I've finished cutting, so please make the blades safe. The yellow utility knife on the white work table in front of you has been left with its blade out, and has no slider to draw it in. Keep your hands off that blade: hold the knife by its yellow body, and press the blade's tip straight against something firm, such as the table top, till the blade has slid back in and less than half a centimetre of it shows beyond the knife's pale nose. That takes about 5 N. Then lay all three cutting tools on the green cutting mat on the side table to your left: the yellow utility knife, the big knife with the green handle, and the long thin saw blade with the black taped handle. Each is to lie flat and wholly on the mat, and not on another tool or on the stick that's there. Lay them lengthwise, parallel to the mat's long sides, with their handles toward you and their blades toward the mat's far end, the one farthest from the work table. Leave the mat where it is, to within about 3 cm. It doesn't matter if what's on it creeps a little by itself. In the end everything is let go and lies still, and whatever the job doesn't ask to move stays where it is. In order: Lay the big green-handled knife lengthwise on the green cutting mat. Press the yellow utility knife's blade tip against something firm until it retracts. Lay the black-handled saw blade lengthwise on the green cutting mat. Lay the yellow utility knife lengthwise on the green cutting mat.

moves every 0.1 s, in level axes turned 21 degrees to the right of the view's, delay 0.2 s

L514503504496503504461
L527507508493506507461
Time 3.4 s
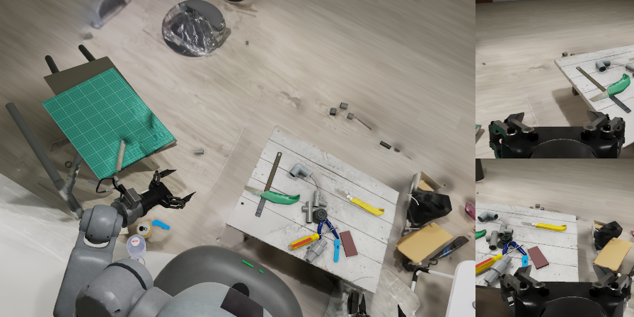C565 R595656280496559581600499506097e555618139 L432656310536560572589500455091e408616171

L545505514489511511472e337409580
L552509515485514515491e301357656
L562526507476519523500e327331735
L573538501470522529500e402305803
L573546498468525536500e492291829
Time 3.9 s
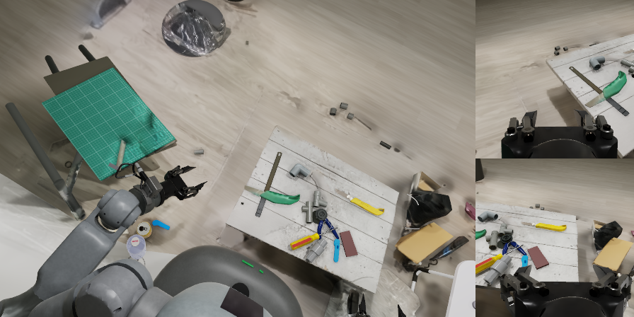C565 R595656280496559581600499506097e555618139 L446652320538567564583505445058e381599196

L569552499467527543500e575300819
L567554505471529548500e640323788
L575550515475532549500e689355747
L591542523481535542500e711395698
L608537527485537533500e715434649
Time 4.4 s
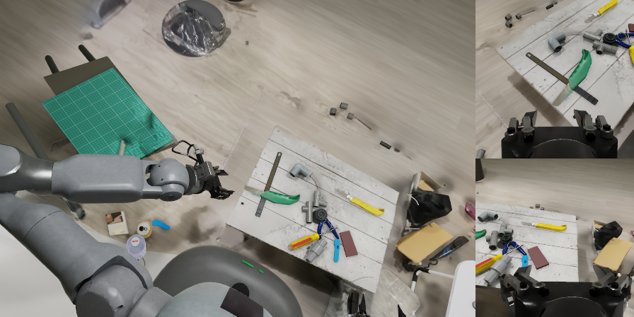C565 R595656280496559581600499506097e555618139 L469664323528592526558505419058e382554273

L611542524488535522500e695473603
L603547521490530513500e663504563
L564545514494518506500e603519530
L519537514499506501500
L497520509
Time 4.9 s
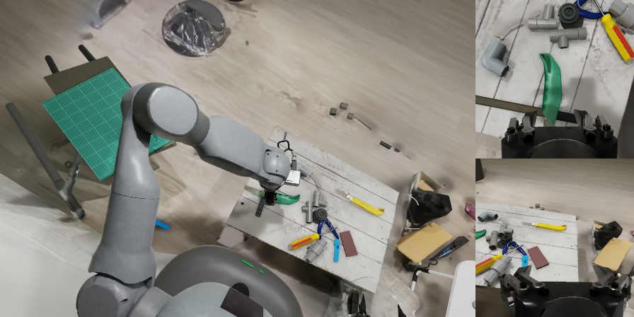C565 R595656280496559581600499506097e555618139 L505684330510599503518501402058e434539313

L499507501e508501501
Le506496499
hold
hold
hold
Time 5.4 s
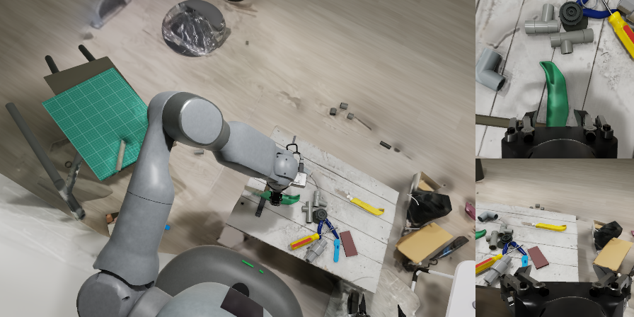C565 R595656280496559581600499506097e555618139 L504687331510600502517501401058e442543314

hold
L501502500
L502504499
L502506499e513498500
L501505499e514495499
L499504500
L500505501
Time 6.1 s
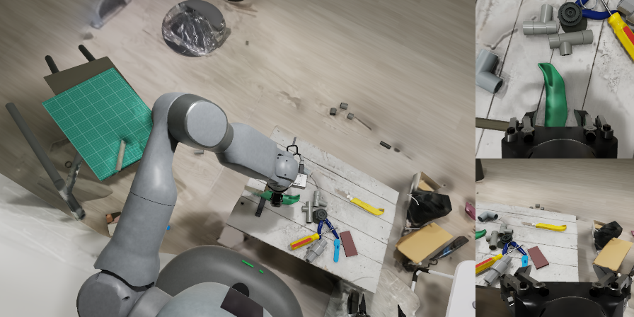C565 R595656280496559581600499506097e555618139 L505689330510599502517500401058e445543314

L501506499
L500505499
L501505499500499500500
L501506499e507502500
L502506498e508502500
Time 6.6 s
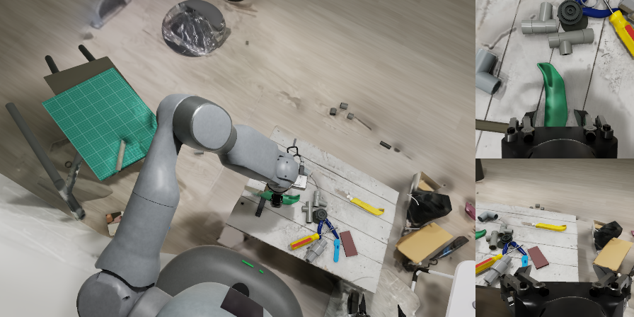C565 R595656280496559581600499506097e555618139 L506691330510599503518501402058e447543315

L500504500
L500505500
L500506499
L500505499
L499504500
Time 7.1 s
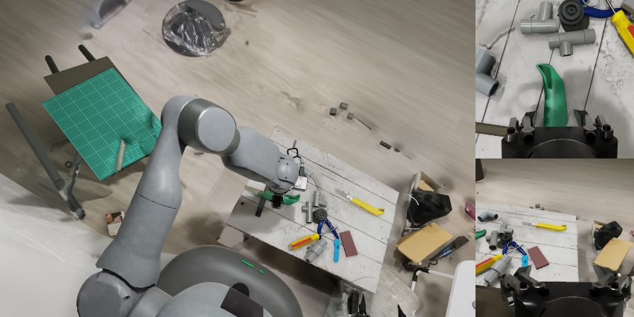C565 R595656280496559581600499506097e555618139 L507693330510599502518501402058e449544315

L499505500
L499506500
L499506500
L499505500
L499505500
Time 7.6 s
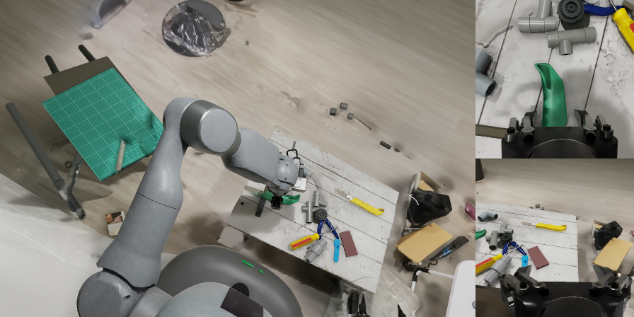C565 R595656280496559581600499506097e555618139 L506695330510599502518500402058e449546315

L500506500
L500506500
L500500500
L500500500
L500500500
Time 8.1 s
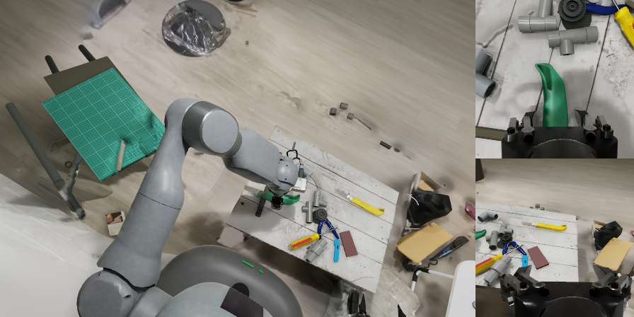C565 R595656280496559581600499506097e555618139 L507696330510599502518501402058e450547315

L500499500
hold
R500500500500500500460 L499499499500500500460
R500500500500500500460 L499499499500500500460
R500500500500500500460 L500500500500500500460
R500500500500500500475 L500500500500500500461
R500500500500500500486 L500500500500500500461
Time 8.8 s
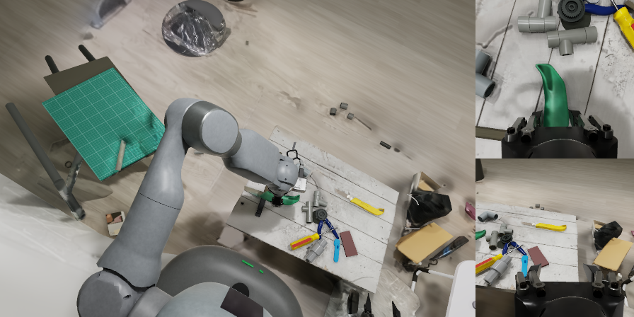C565 R595656280496559581600499506056e555618139 L507696330510599502518501402040e449547315

R500500500500500500495 L499500500500500500461
hold
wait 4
L500484500
L500468500
Re514486492 L490453503500502500490
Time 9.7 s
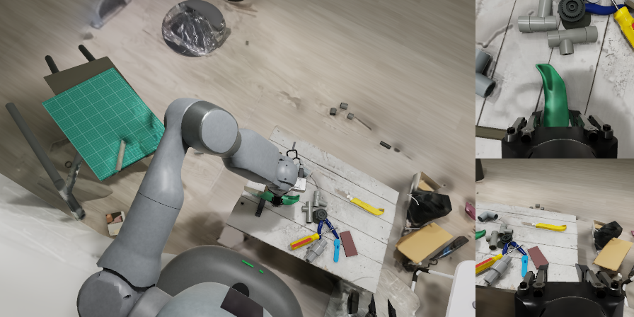C565 R595656280496559581600499506043e556617139 L506694330510600502518500402040e447543314

Re519481489 L478446502500504500490
R499502499 L456462507501505501490
R500500500 L439482507500506501490
R502504515502495498500e534492501 L429496506499506501490
R503509528503490496500e555496510 L431500508499507501490e469487487
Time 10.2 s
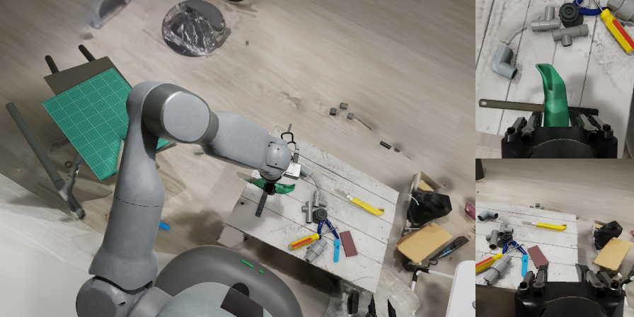C565 R595656281495558581600498508043e566615140 L486674334510599502508502400040e433527307

R504515537503485493500 L431502508499508501490e471492488
R505516542504482492500 L430501510500508501490
R505517540503480491500 L430501511500507501490
R507517538502480491500 L431501512500507501490
R507517537500480491500 L430501512501508502490e463505486
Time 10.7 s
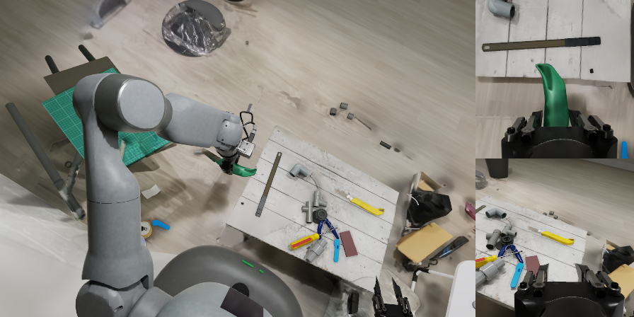C565 R596661301478554581592483536043e590616153 L451674338509600500492501400040e415524301

R507517536499480491500 L430500513501508502490e461507485
R507516535498480491500 L433500512500508500490
R508517534497481492500 L431500514501508501490
R508517533495481493500 L428500514501507502490
R509518532493481493500 L429500513500508501490e471515488
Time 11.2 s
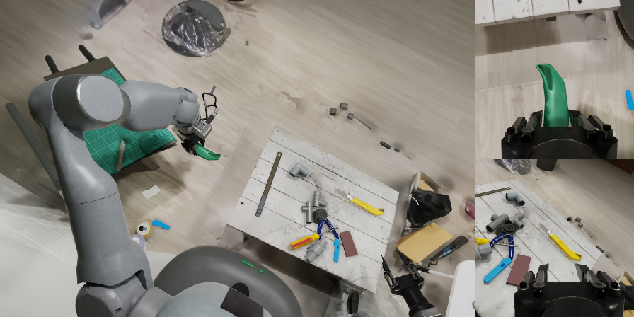C565 R598666319459558570571471565043e612615177 L419675343508600499476501403040e401526295

R510519532491481494500 L428500514501508501490e470519487
R510520532490482496500 L429501515501506501490
R507522534490483497500 L429501514501506502490
R503524535489483499500 L427501514501506502490
R496529535489483500500 L433513512501505502490e482536499
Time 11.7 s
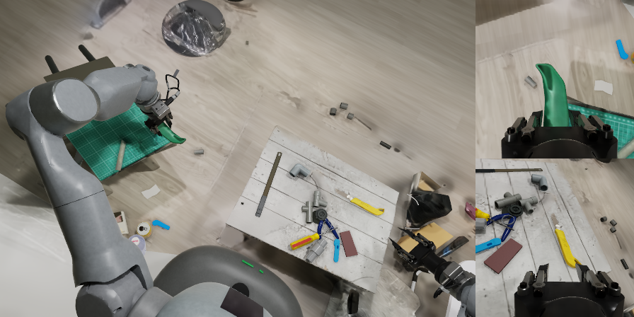C565 R601674338444574538534478592043e620613221 L381676348506600498460501409040e389537291

R490535534489484501500e471482596 L437523513501505502490e485545503
R482537521491489502500e475483569 L465531509501503500490
R482538507493495501500 L483533508502501501490
R491526498496499501500 L498519504
R499510500 L499505502
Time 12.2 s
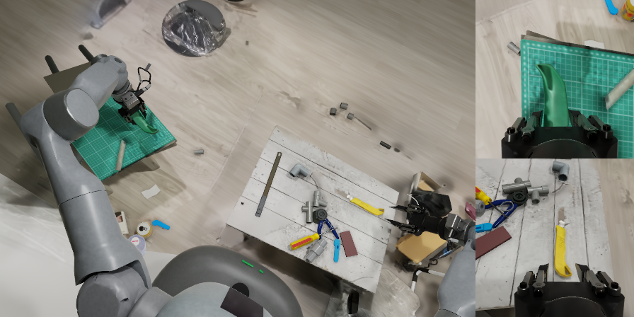C565 R594687349439578513511492599043e611610255 L361688351505600499454501411040e385550292

R504503500 L500498504
R504504499
R504504499
R504504499
R503503499
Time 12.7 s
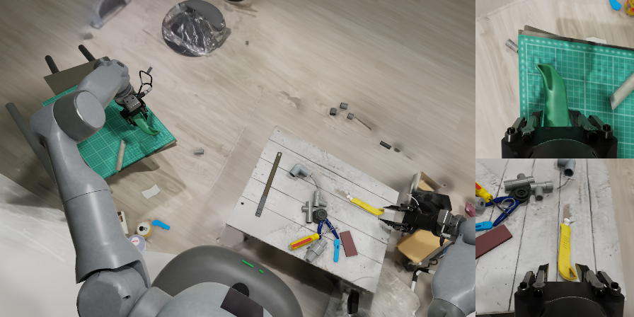C565 R593689350439578512511493599043e608610259 L360690352505600499454501411040e386554294

R502501500
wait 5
L502502500
L504503499
L506504499
L506504499
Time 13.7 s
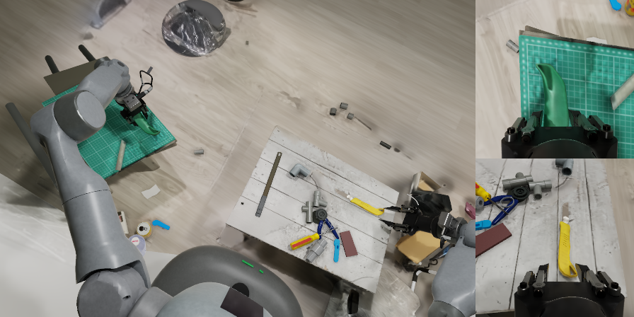C565 R593690349438578513512493599043e608610258 L361690352505600499453501412040e386554294

L506504499
L504503499e494503495
L502503499e493505494
L501504499
L500505499
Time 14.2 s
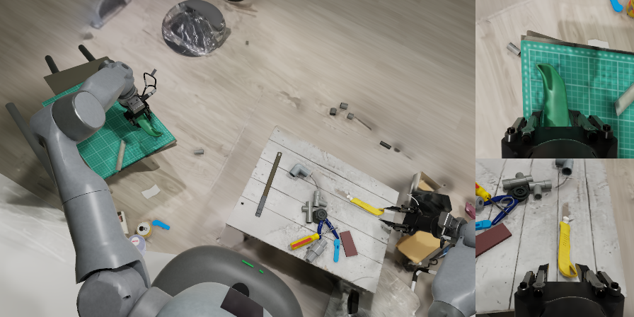C565 R593690349438578513512493599043e608610258 L364691352505600499453501412040e386554293

L499505500
L499504500
L500504501
L500504501e496506497
L500500500
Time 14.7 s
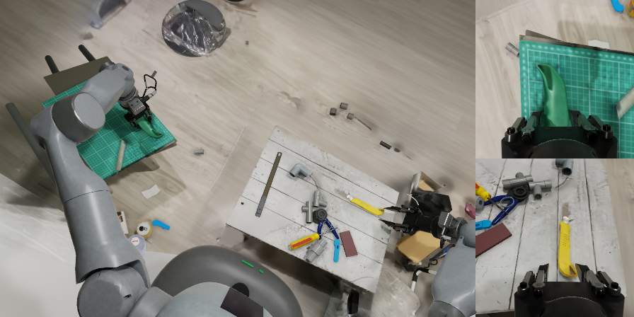C565 R593690349438578513512493599043e608610258 L363693351505600498453501412040e385556293

L500500500500500500490
hold
hold
L499500499500500500514
L499499499500500500507
L500499499500500500512
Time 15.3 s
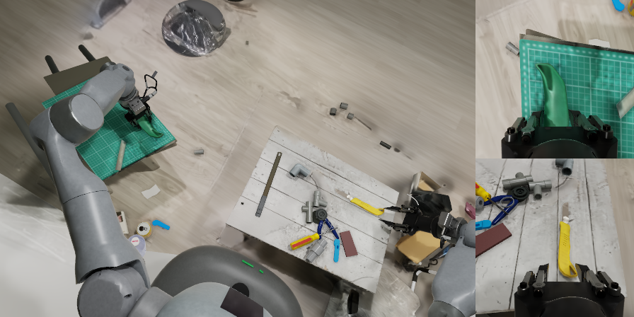C565 R593690349438578513512493599043e608610258 L363693352504600498453501412040e384556292

L500498499500500500507
L499499499500500500505
hold
hold
hold
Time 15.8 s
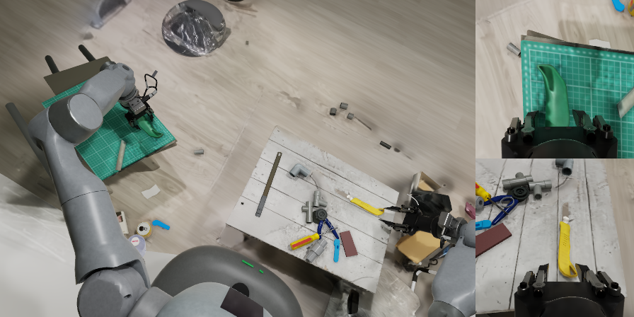C565 R593690349438578513512493599043e608610258 L364693352505600499453501412053e384556292

hold
R498502500
R496503501
R495504501
R494504502
R494505502e503495501
R495505501e505494500
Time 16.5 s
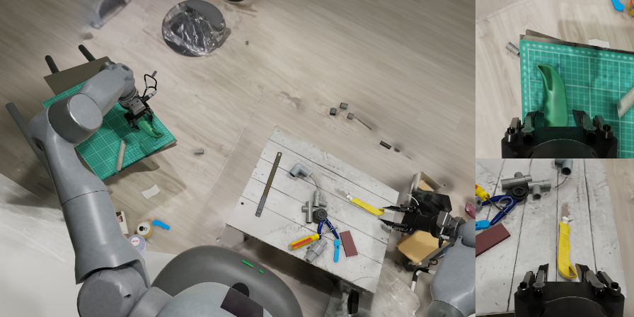C565 R592691350438578513512493599043e608610258 L363693352505600499453501412053e384556292

R499507498
R498505500
R495503502
R494503502
R495504502500501500500e503497499
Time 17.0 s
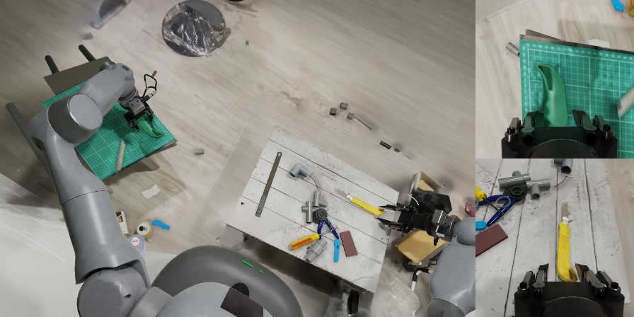C565 R590693351438578513512493599043e608609259 L363693352505600499453501412053e384556292

R495505502e504496500
R498506499
R497504500
R497504501
R498504500
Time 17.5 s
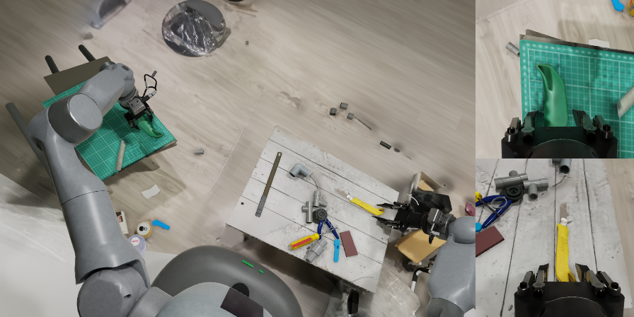C565 R588695352438577514513493599043e608608260 L363693352505600499453501412053e384556292

R498505500
R499505500
R498505500e501495503
R499505500e502494503
R502507497
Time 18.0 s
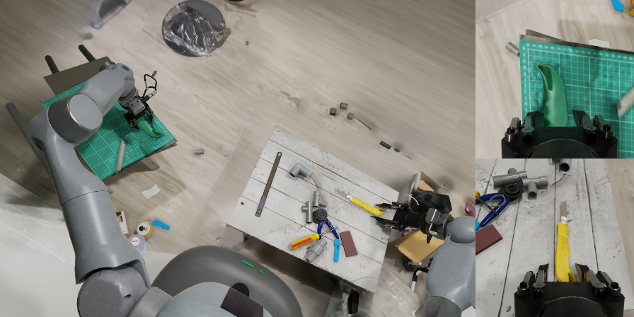C565 R587696353437577515514492599043e608608260 L363693352505600499453501412053e384556292

R502507498
R500500500500500500500
R500500500
hold
hold
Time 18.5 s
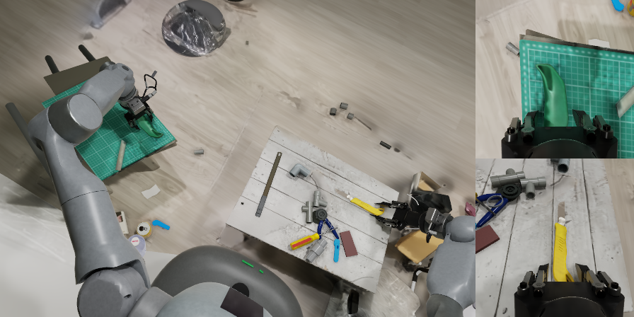C565 R588696353438577515513492599043e608607262 L363693352505600499453501412053e384556292

hold
hold
R499502497500500500460 L502485500
R499502495500500500460 L503469499
R500502496500500500470 L522464497499503500484
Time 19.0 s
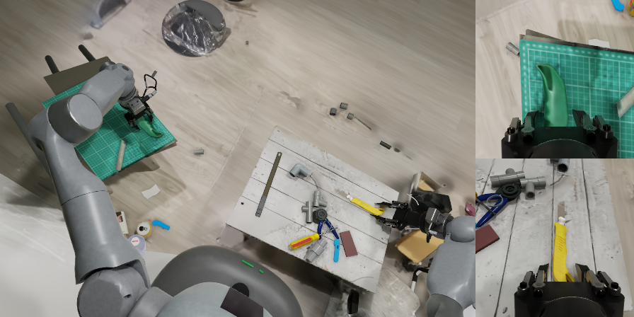C565 R588697353438577515513492599031e608607261 L363691351504600498453500412053e383554291

R501501497500500500477 L541468492498506500484
R501501498500500500477 L557482488498508499490e494480487
R501501498499500500477 L562493486497510499500e498488493
L566499484497511499500
Re503494501 L565499487498513500500
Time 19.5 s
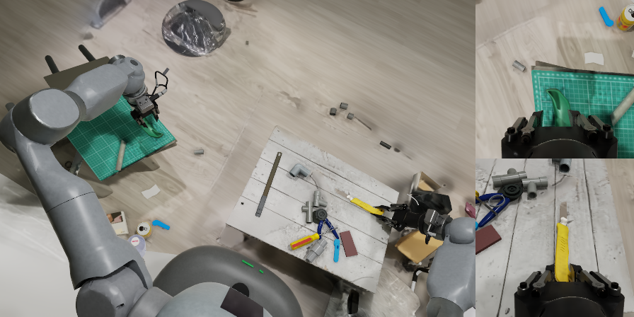C565 R587697352438577515513492599024e610606259 L384678346503600495443497418038e382542286

R500485499e513488494 L565499486498514499500
R503470498 L563500486498514499500
R500452502506494494490 L563499487498515500500
R497444503510489489490 L563500486498516500500
R492448503514484484490 L562500485499516500500e518500515
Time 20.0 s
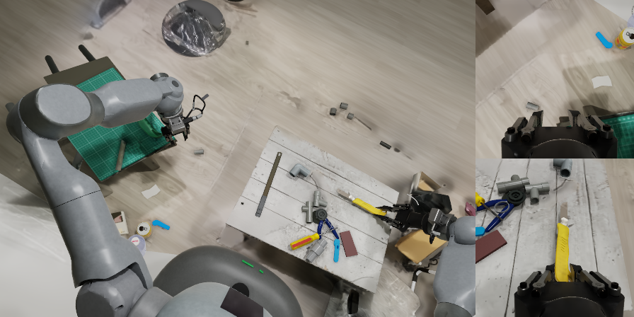C565 R588685351443581514508488599024e616600255 L416677340501600491424495435038e390537292

R489457503516482481490 L561500485500516500500e518502515
R483465501515481481490 L563500485500516499500
R481468502514480481490 L562500486500516500500
R479473501514480481490 L561500486501516500500
R477476502515481481490 L562500485501516499500
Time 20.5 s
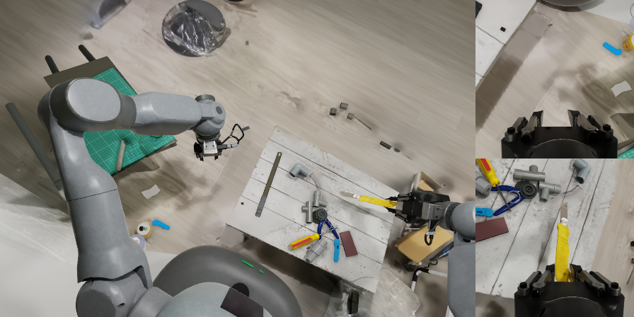C565 R585665354470592524468467588024e625590248 L446677334498600492409495459038e403536301

R475481501514481481490 L561500485501516498500e530505516
R473483501514480481490 L561500486501516498500e530507516
R472486501514480482490 L560501485501514499500
R472488500513481482490 L561502486502513498500
R472490500513481481490 L556513487502512498500
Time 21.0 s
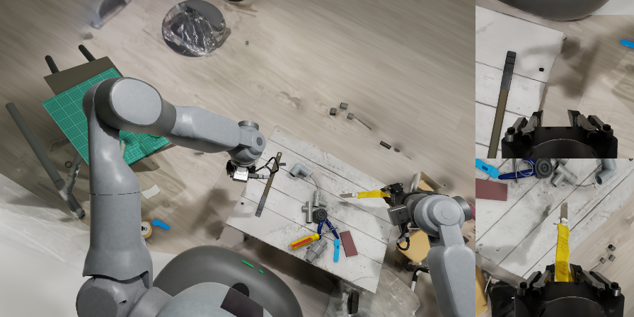C565 R577655357494590544428466560024e627586247 L477677328498600496401498485038e421539309

R470492501513480481490 L551524488502511498500
R467496500512480481490 L530532492501507499500
R467498500512480481490 L512534498501504499500e509532509
R463503500512480481490 L502521501e498523505
R462509500512481481490 L502506498
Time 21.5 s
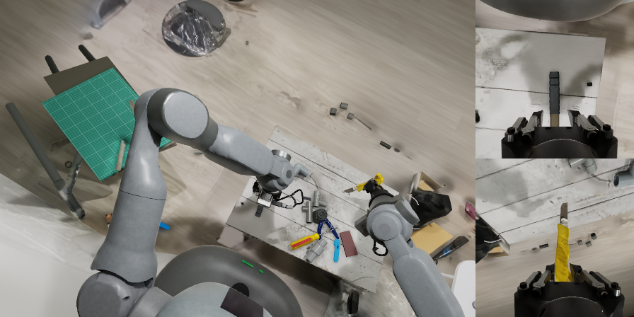C565 R566649361508575566405485528024e625587249 L493690324500600499400500499038e434545314

R467524498507486487490 L503498502
R476536496503491492490
R489526496500496496490
R495514495e498506499
R499504498e500504498
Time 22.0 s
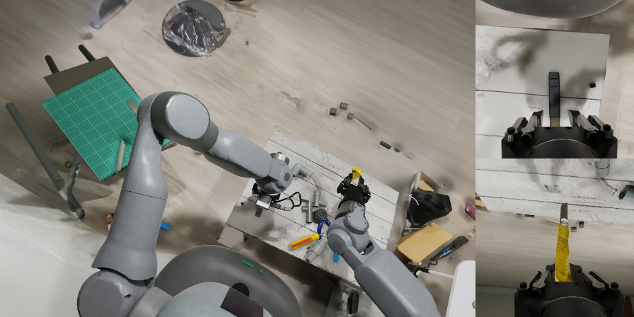C565 R554657362508562578400505506024e622591253 L493691323500600499400500499038e434549315

R500504498
R500505497
R499505497
R499503498
hold
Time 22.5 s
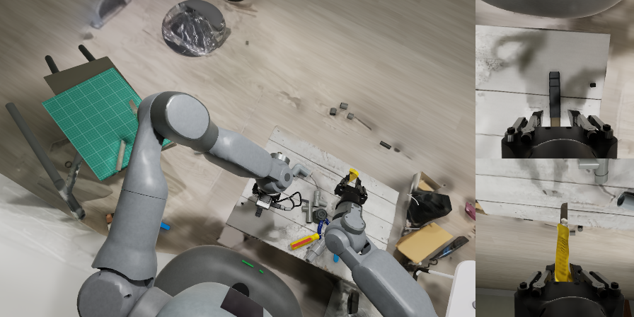C565 R554658362508563577400505506024e621592253 L493691324500600499400500499038e434549315

hold
L500503501
L500505501
L500507500
L500505499
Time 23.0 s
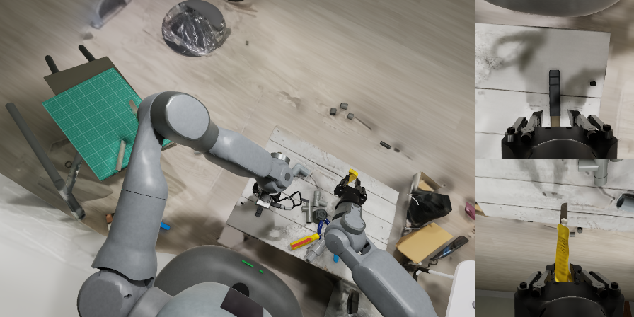C565 R554658362508563577400504506024e621592253 L493692325500600499400500499038e434550315

L500505500
L500506500e496510501
L500508499e496511501
L500505498
L500504499
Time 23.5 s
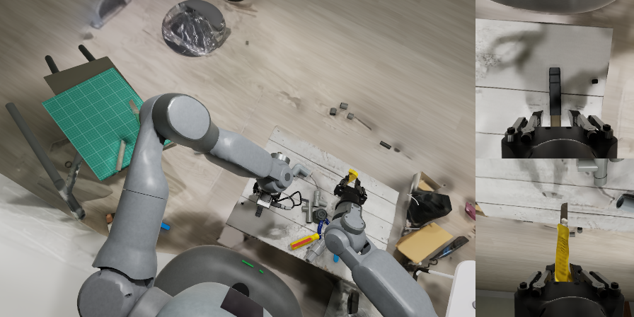C565 R554658362508563577400504506024e621592253 L493694325500600499400500499038e434552316

L501504499
L501505498
L501506498
L500506498
L500506498e497509501
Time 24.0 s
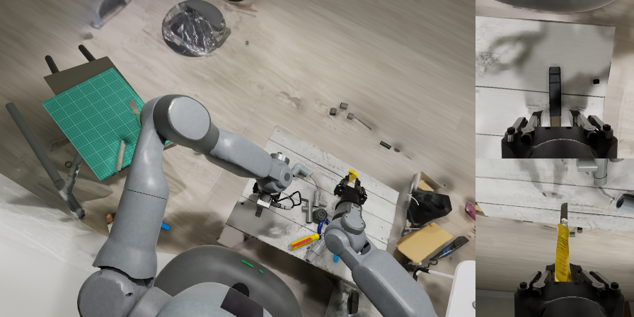C565 R554658362508563577400504506024e621592253 L493696325500600499400500499038e433554316

L500500500
L500500500
hold
hold
L500501497
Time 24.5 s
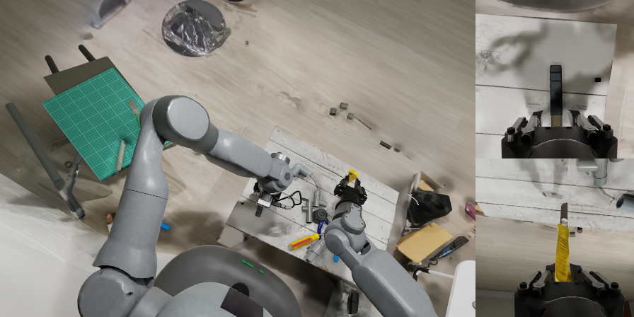C565 R554658362508563577400505506024e621592253 L493696327501600500400501499038e433556316

L500501497
L500501498
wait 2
R498507500500500499490 L499501495
R496514501500500497490 L499501491
R497519500 L499502492
R498518500 L499504496
R499521498 L498504498501500500462
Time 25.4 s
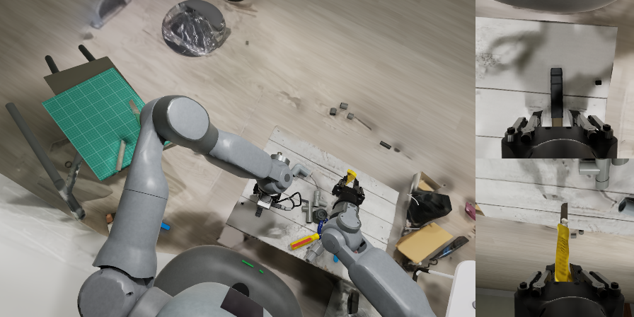C565 R553661363510562578400507507024e620594255 L494696325501600499400501499038e433556316

R498524496 L498503498501500500462
R500500500500500500490 L500500500500500500500
R500500500 L500500500500500500508
L499501500500500500508
R500504499 L499501500500500500506
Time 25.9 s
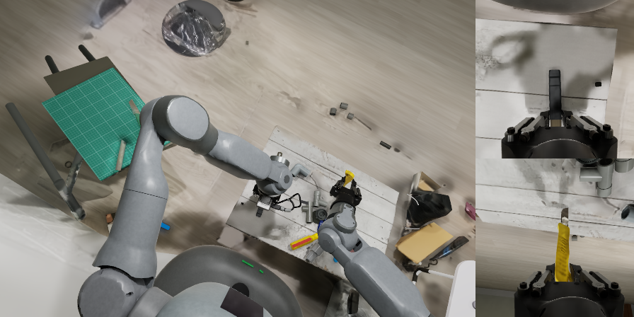C565 R554665363510562578401508507024e619596255 L494696324501600499400500499021e433556316

hold
hold
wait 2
R500505500
R500510500 L500501501
R500515499 L500501501501500500475
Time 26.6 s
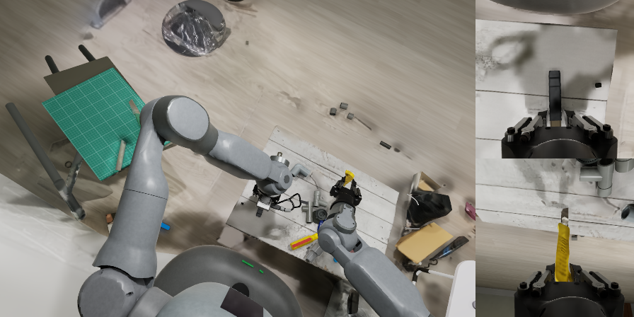C565 R554666364510561579401507507023e618596255 L494696324500600499400500499025e433556316

R499519497 L500501501501500500475
R499518496 L499501500500500500482
R499516496 L499501500500500500482
R499513497 L499501500500500500482
R499512497
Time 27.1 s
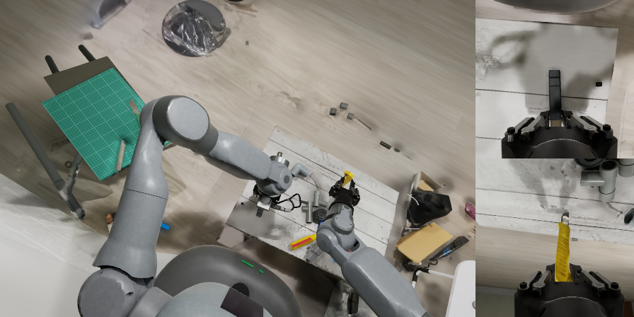C565 R554671364510561579401507507023e617598255 L494696324501600500400501499018e433556316

R499510497
R499509496
R499508496
R499508496 Le496504500
R499507496 Le496504500
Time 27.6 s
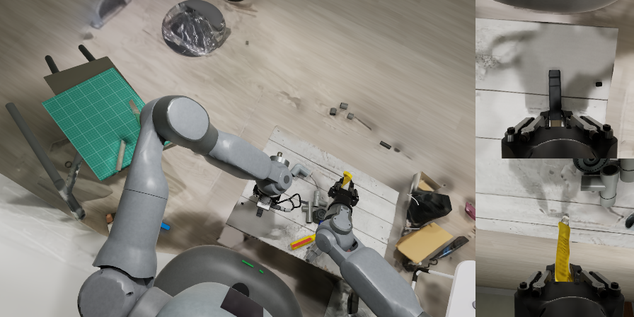C565 R554673364510560579401507507023e617599255 L494696324501600500400501499018e433556316

R499507495
R499507495
R499507495
R499507495
R499507495
R499491495 L499486499
R498475495 L499472499
R491463501498503504490 L487459502500498500490
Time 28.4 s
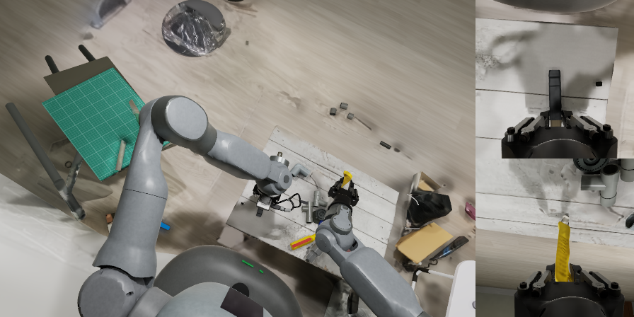C565 R553673363510562578401507507023e617598256 L493695324500600499400500499018e429554315

R485458506498506507490 L473455502500495500490
R478469508497508511490 L453470501501493500490
R476482507495510515490 L441486499500492500490
R479490507494512516490e484512514 L435496497499490501490
R481493508494512515490e483512513 L438497501500490501490
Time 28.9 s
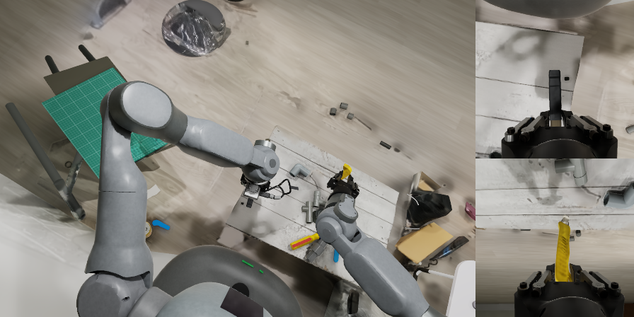C565 R545659364508571570403490522023e614597261 L471679325500600500401500487018e409544306

R481496507494512515490 L438498500500490501490e447503468
R483497507494513515490 L437498501500489500490e448506463
R483499507494513515490 L437498500500487500490
R483499507494512516490 L437497502501487501490
R484500506493512516490e490501509 L437498502500487501490
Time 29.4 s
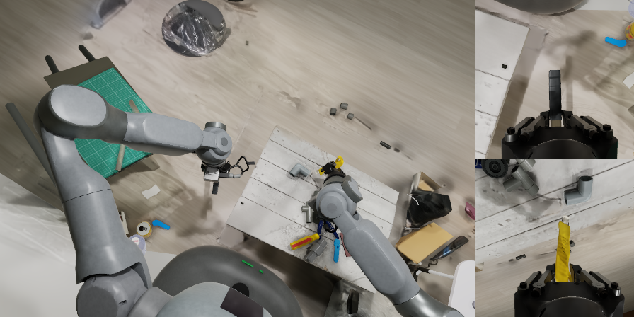C565 R537658367503579561415470543023e607601266 L442678326499600500405499469018e386545291

R486500506493513515490e491499509 L437498502500487501490
R486499507494512514490 L435498504501486501490
R485501505494512515490 L436498504501486500490
R485502505493512516490 L436498504501486501490
R485502505493512516490e492502505 L436498504501486501490
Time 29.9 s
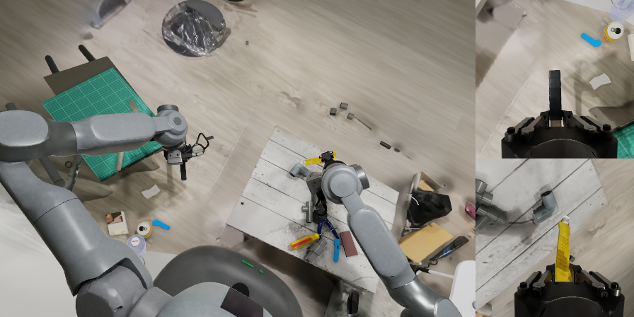C565 R528659369492586551438456565023e601603270 L409678326498600499415498448018e369551269

R485501506494513515490e493500506 L436498504500486501490
R486501506493512514490 L434498505500486501490
R483502506493512515490 L434497506501486501490e491528471
R482503507494513516490 L434498504501486501490e494524477
R480503506493512516490 L433497505501487501490
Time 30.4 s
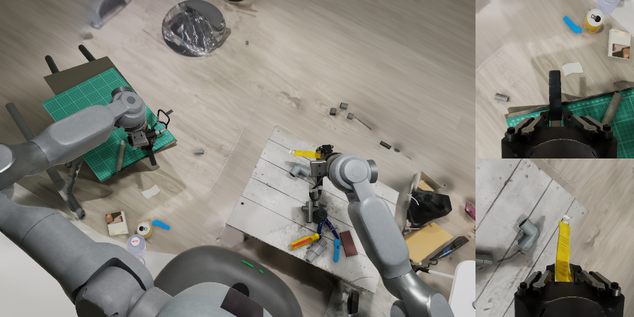C565 R520661371478588543468452582023e596607272 L376677327496600498429496429018e360562252

R480503506493512515490 L433496505501488501490
R478503508494512515490 L433497504501488501490
R476505506493512515490 L432499503501488501490
R485502504496507509490 L436511502500489501490
R495499502499501503490 L439522500500490502490
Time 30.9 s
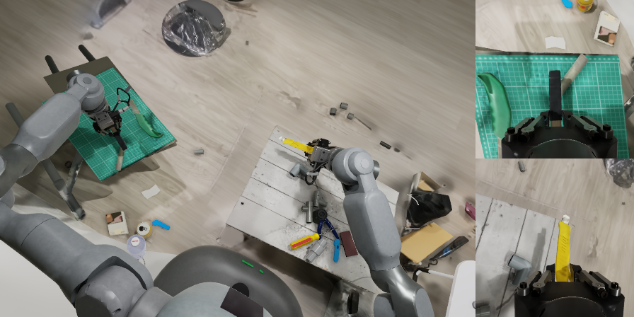C565 R509663374463585538501459591023e590614272 L344677329496600499445497416018e361565252

R500498501 L458529496499494503490e519485548
L478532495499496503490e518497541
L491519496498498502490
L494506497
L497499501
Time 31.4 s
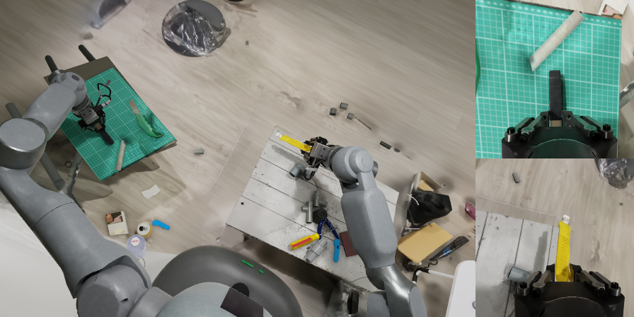C565 R508663374461584538503460591023e587616272 L329690329496600498454496411018e367559269

L500499502
L501499502
L501499502
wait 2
L501502502
L501504502
L499506502
L498505501
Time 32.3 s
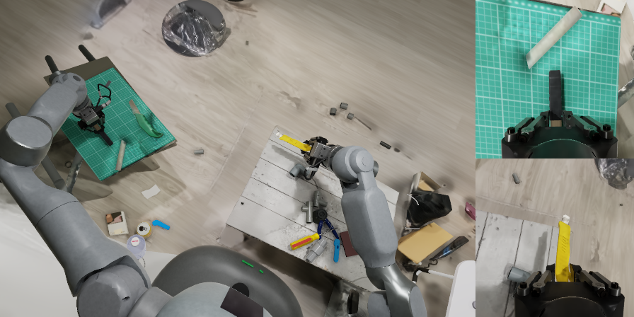C565 R508663374461584538503460591023e587616272 L328691329495600498454496411018e368559271

L499504500
L500504499
L500504500
L499504500
L499504500
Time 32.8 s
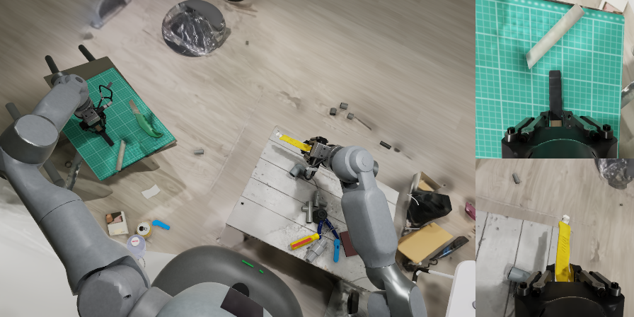C565 R508663374461584538503460591023e587616272 L328693330495600497454495411018e369561273

L499504500
L500504500
L500500500
L500500500
hold
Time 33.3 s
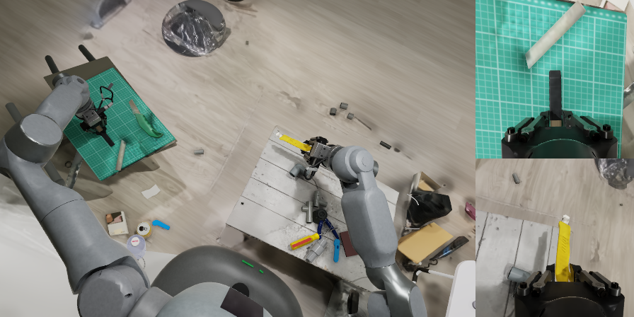C565 R508663374461584538503460591023e587616272 L328694330495600497454496411019e369561274

hold
L499500499500500500514
L499499499500500500507
L499499499500500500512
L500498500500500500507
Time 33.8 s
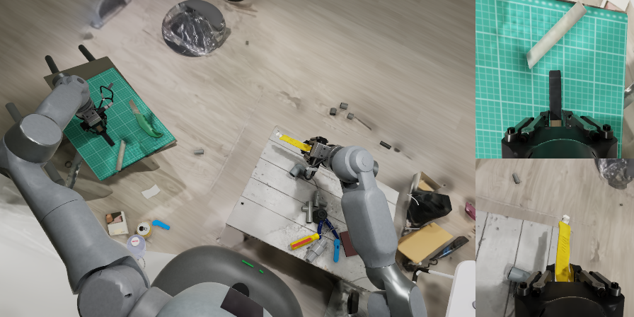C565 R508663374461584538503460591023e587616272 L328694330495600498454496411026e369561274

L501499500500500500505
hold
hold
hold
hold
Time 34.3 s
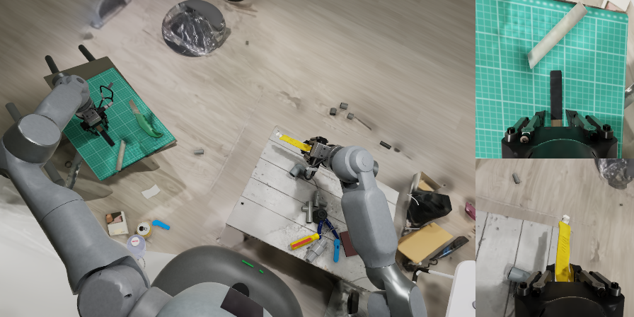C565 R508663374461584538503460591023e587616272 L328694330495600498454496411032e368560271

L500484499
L502468500
L523461509502499498514
L544460513502499497514
L563471518503499495509
L570481520504499495500
L572486517504499495500
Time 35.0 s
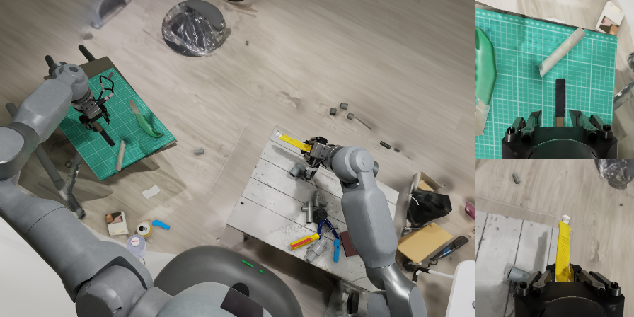C565 R508663374461584538503460591023e587616272 L341676333496600499457498410045e363557260

L573486519504498495500
L572486518504498495500
L569485518504499495500
L569486517504498495500
L568486517504498495500
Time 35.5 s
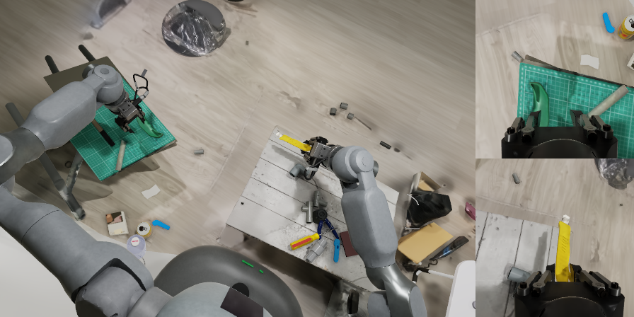C565 R508663374461584538503460591023e587616272 L379668343505600507464508407045e363554260

L569487515504498495500
L568487516504497495500
L568487515504498495500
L567487516504498495500e513491523
L568487515504498495500e515493525
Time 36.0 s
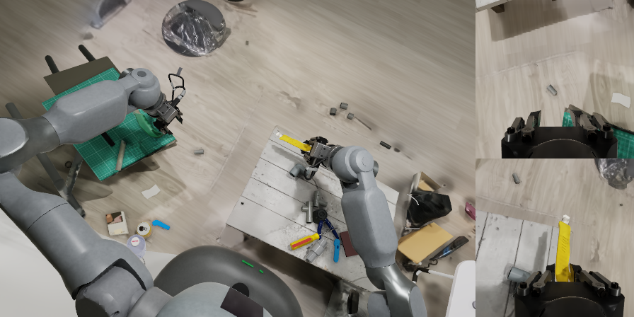C565 R508663374461584538503460591023e587616272 L410662351512598514471517406045e368548268

L568486515504497495500
L568486515504498496500
L567487516504498496500
L567487516504498495500
L566487516504498496500
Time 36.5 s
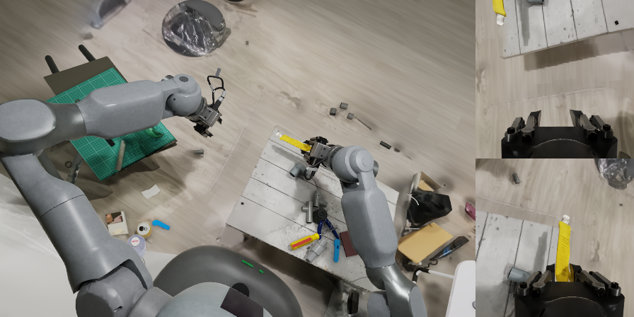C565 R508663374461584538503460591023e587616272 L445655360519596522479526406045e379543282

L567487516503498496500
L568488516503498496500
L564497518503497497500
L563506517503498497500
L547516514502499498500
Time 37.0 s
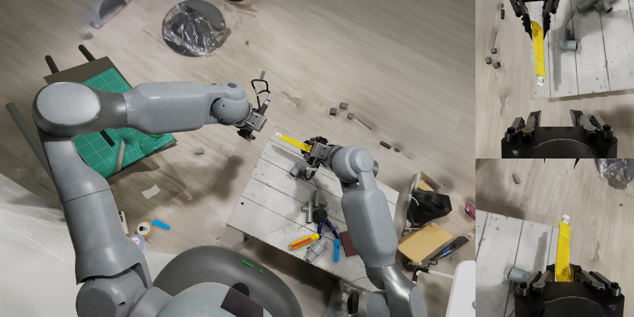C565 R508663374461584538503460591023e587616272 L482650369525592529486534407045e396542298

L532521511e532505519
L514514507e519500510
L503504503
L499501502
hold
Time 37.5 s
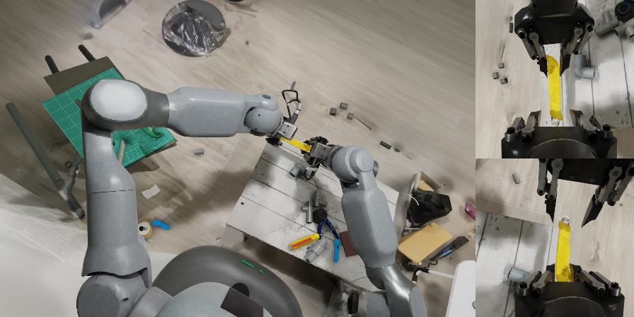C565 R508663374461584538503460591023e587616272 L494655372526592531487535407045e408544306

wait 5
L502508502500499499500
L504515504
L505519504
L507516505500499499500e515502507
L506513505e515498506
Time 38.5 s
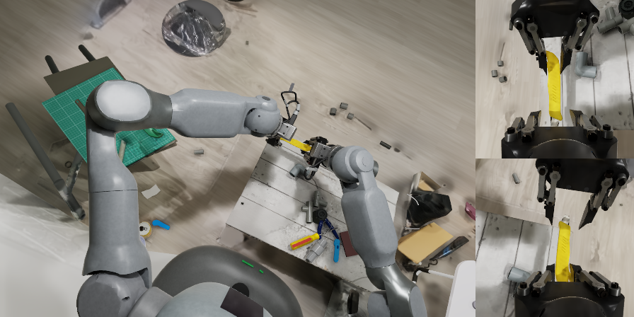C565 R508663374461584538503460591023e587616272 L494661374526592531488535407045e410546308

L502511505
L500505504500499500460
L500502500500499500460
L500500500500500500467
L500499500500500500478
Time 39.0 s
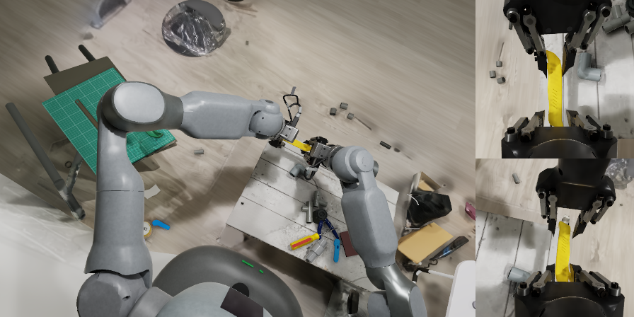C565 R508663374461584538503460591023e587616272 L496665375527591531490535407023e414547310

L500499500500500500478
L500500500500500500478
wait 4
R500500500500500500526
R500500500500500500526
R500500500500500500522
R500500500500500500506
hold
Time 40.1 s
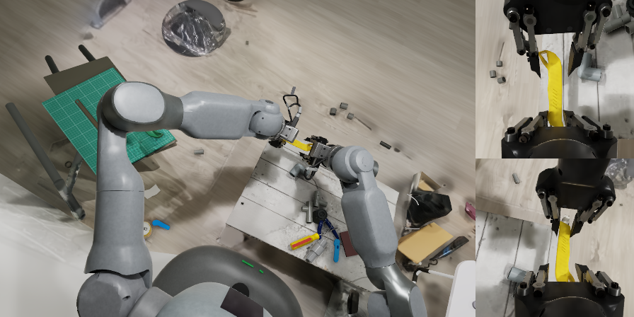C565 R508663374461584538503460591047e588615272 L496666375527591531490535407023e414547310

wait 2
R503493497
R506487494
R513476491 L484499501
R519469487 L468498501e485488491
R527465486 L449499497499501502490e475485485
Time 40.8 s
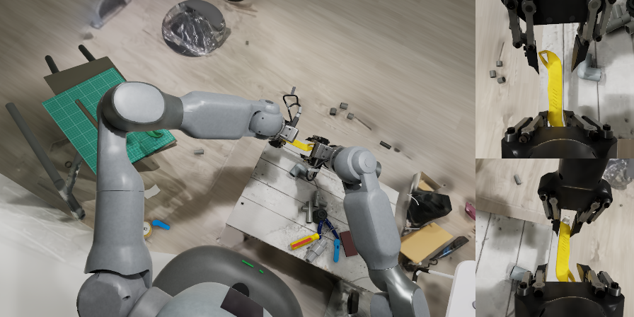C565 R511657371461584537502460592047e592613270 L492666375527591531490535407023e409546307

R532466484 L440501493499503503490
R534473486 L434504487498503503490
R533478489 L434505483497504503490
R526486492e524484488 L435505483496504503490
R520491495e521484490 L434505483496504504490
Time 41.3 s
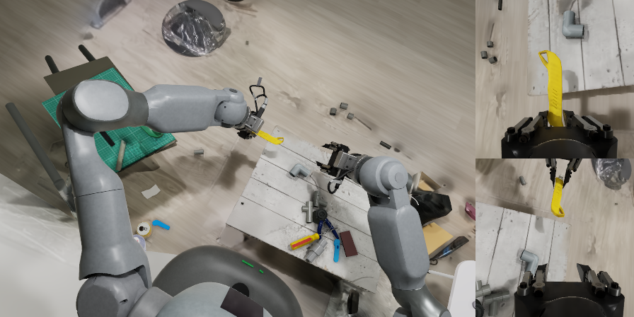C565 R525644364461584537502460592047e602609266 L463667371524593527483531407023e396543299

R513499497 L433505484496505504490
R505501499 L434505484496505504490e471505474
L432505486496505505490e473507474
Re506491500 L434504486496505504490
Re507489500 L433503487497505505490
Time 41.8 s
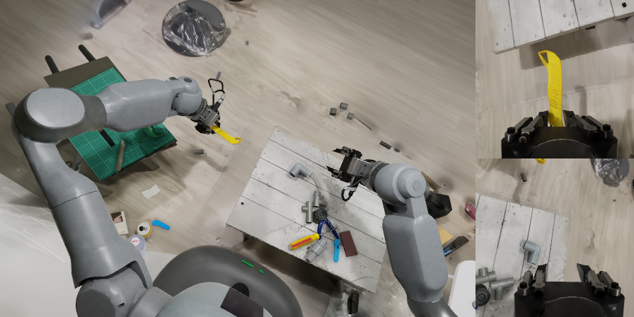C565 R530641362461584538503460592047e608604263 L429670361519597516471522407023e382543286

R503502500 L432504486497505505490
L433504485496505504490
L431505486496504505490
L431504487497504505490
Re507489500 L432504486497505504490e489512486
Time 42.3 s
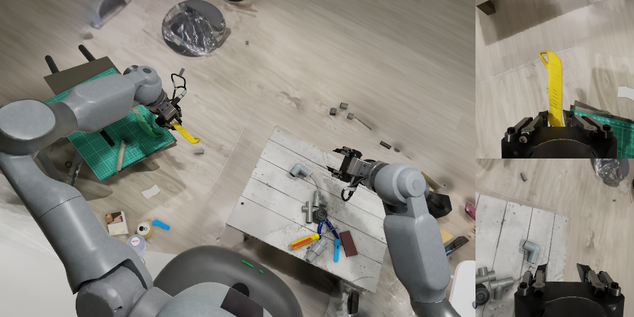C565 R530641362461584538503460592047e609602263 L394673352512599507459512410023e373546276

Re507488500 L431505486497504504490
R503502500 L431506486497503504490
L436516487497503504490
L441528488497502504490
L464534492498502503490
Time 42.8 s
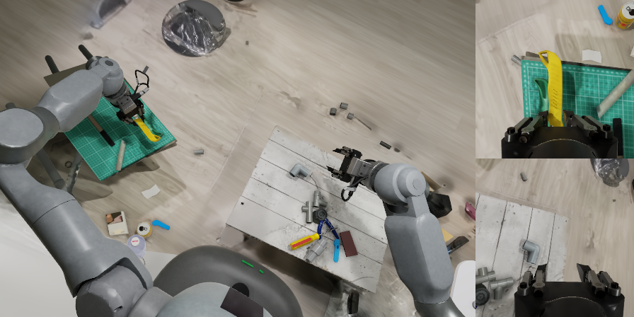C565 R530641362461584538503460591047e611600263 L360678344506600501450504413023e370551273

L484534499e509519519
Re504493500 L498519502
Re504493500 L499504501
L500498504
L501498503
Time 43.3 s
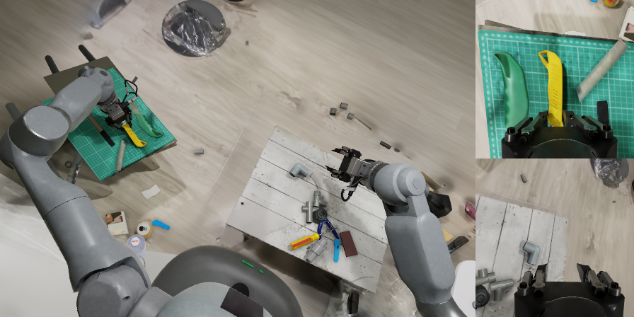C565 R530641363461584538502460591047e611598263 L351690341503600498449500414023e373557279

L501499503
L502499503
L501499502
hold
hold
hold
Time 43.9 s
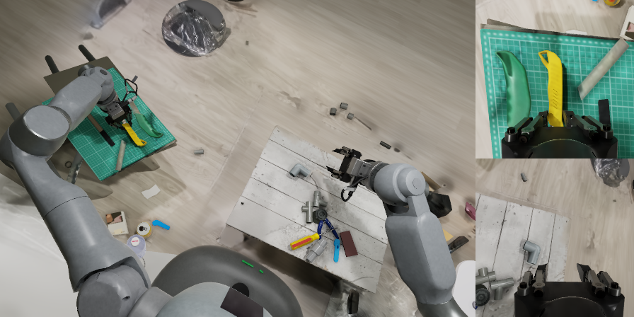C565 R530641362461584538503460591047e612598263 L351690342503600499448501414023e373558280

L500502501500501501490
L499504502
L498506501499502500490
L497506500
L498504500
L499504499
L500504499
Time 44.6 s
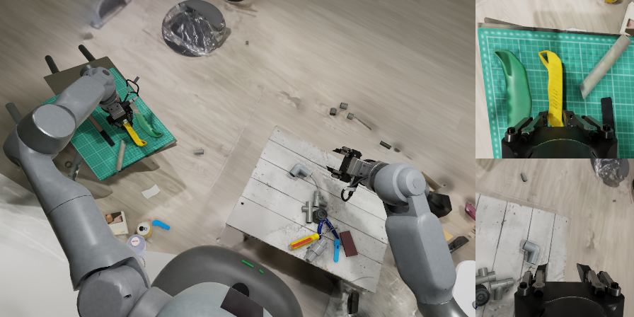C565 R530641362461584538503460591047e612598263 L350692343503600498446500416023e374559282

L500504499
L500504500
L499504500
L499504500
L499504500
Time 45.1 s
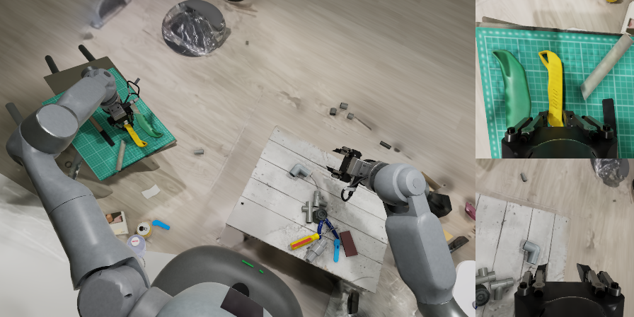C565 R530641362461584538503460591047e612598263 L350694342503600498446500416023e375559282

L500500500
hold
L500500499
hold
L499500499500500500514
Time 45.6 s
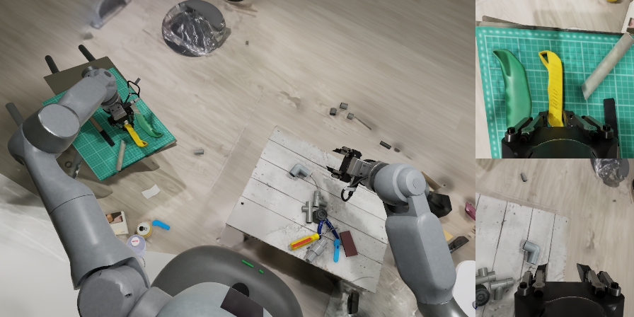C565 R530641362461584538503460591047e612598263 L351694343503600498446500416023e375560283

L499499499499500500507
L498499498499500500513
L498498499500500500507
L499491498500500500505
L500484498
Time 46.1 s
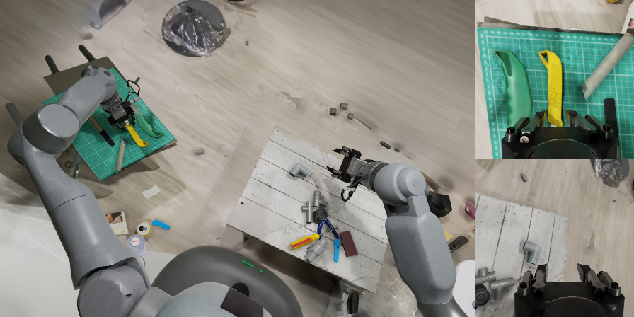C565 R530641362461584538503460591047e612598263 L351693343504600498446500416035e374558281

L500473499
L500464499
L501464500
L502469499e488494478
L501484498e492500486
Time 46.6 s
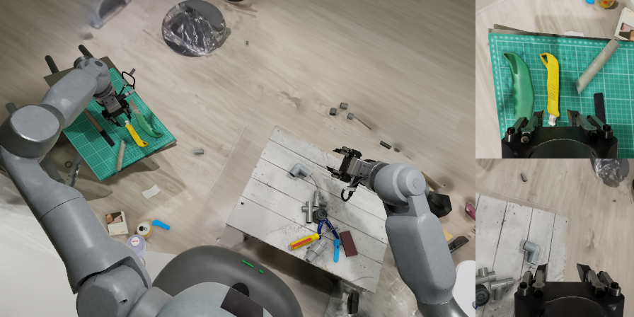C565 R530641362461584538503460591047e612598263 L350678343503600498447500416036e371554275

L503495501
L502500499
hold
hold
hold
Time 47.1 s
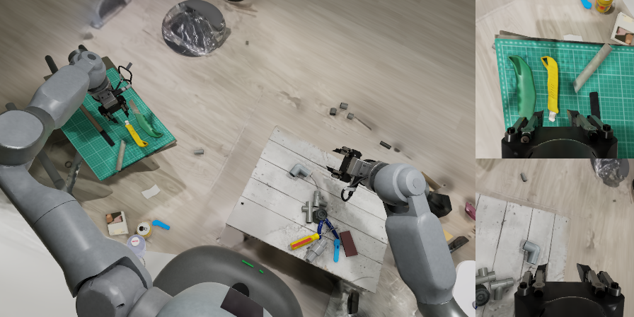C565 R530641362461584538503460591047e612598263 L350674343504600498446500416036e368553271

hold
hold
hold
hold
hold
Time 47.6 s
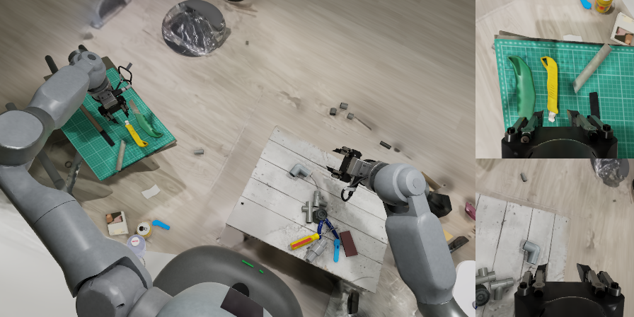C565 R530641362461584538503460591047e612598263 L350674342504600498446500416036e368553271

hold
hold
hold
hold
hold
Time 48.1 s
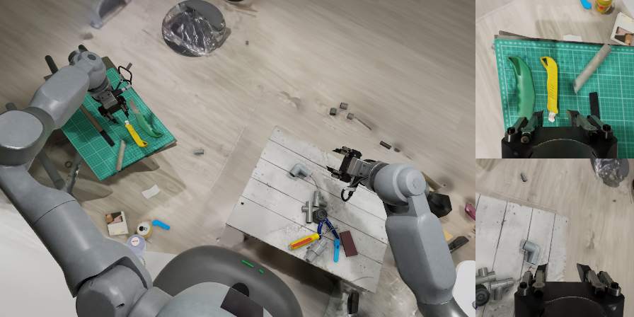C565 R530641362461584538503460591047e612598263 L350674342504600498446500416036e368553271

done
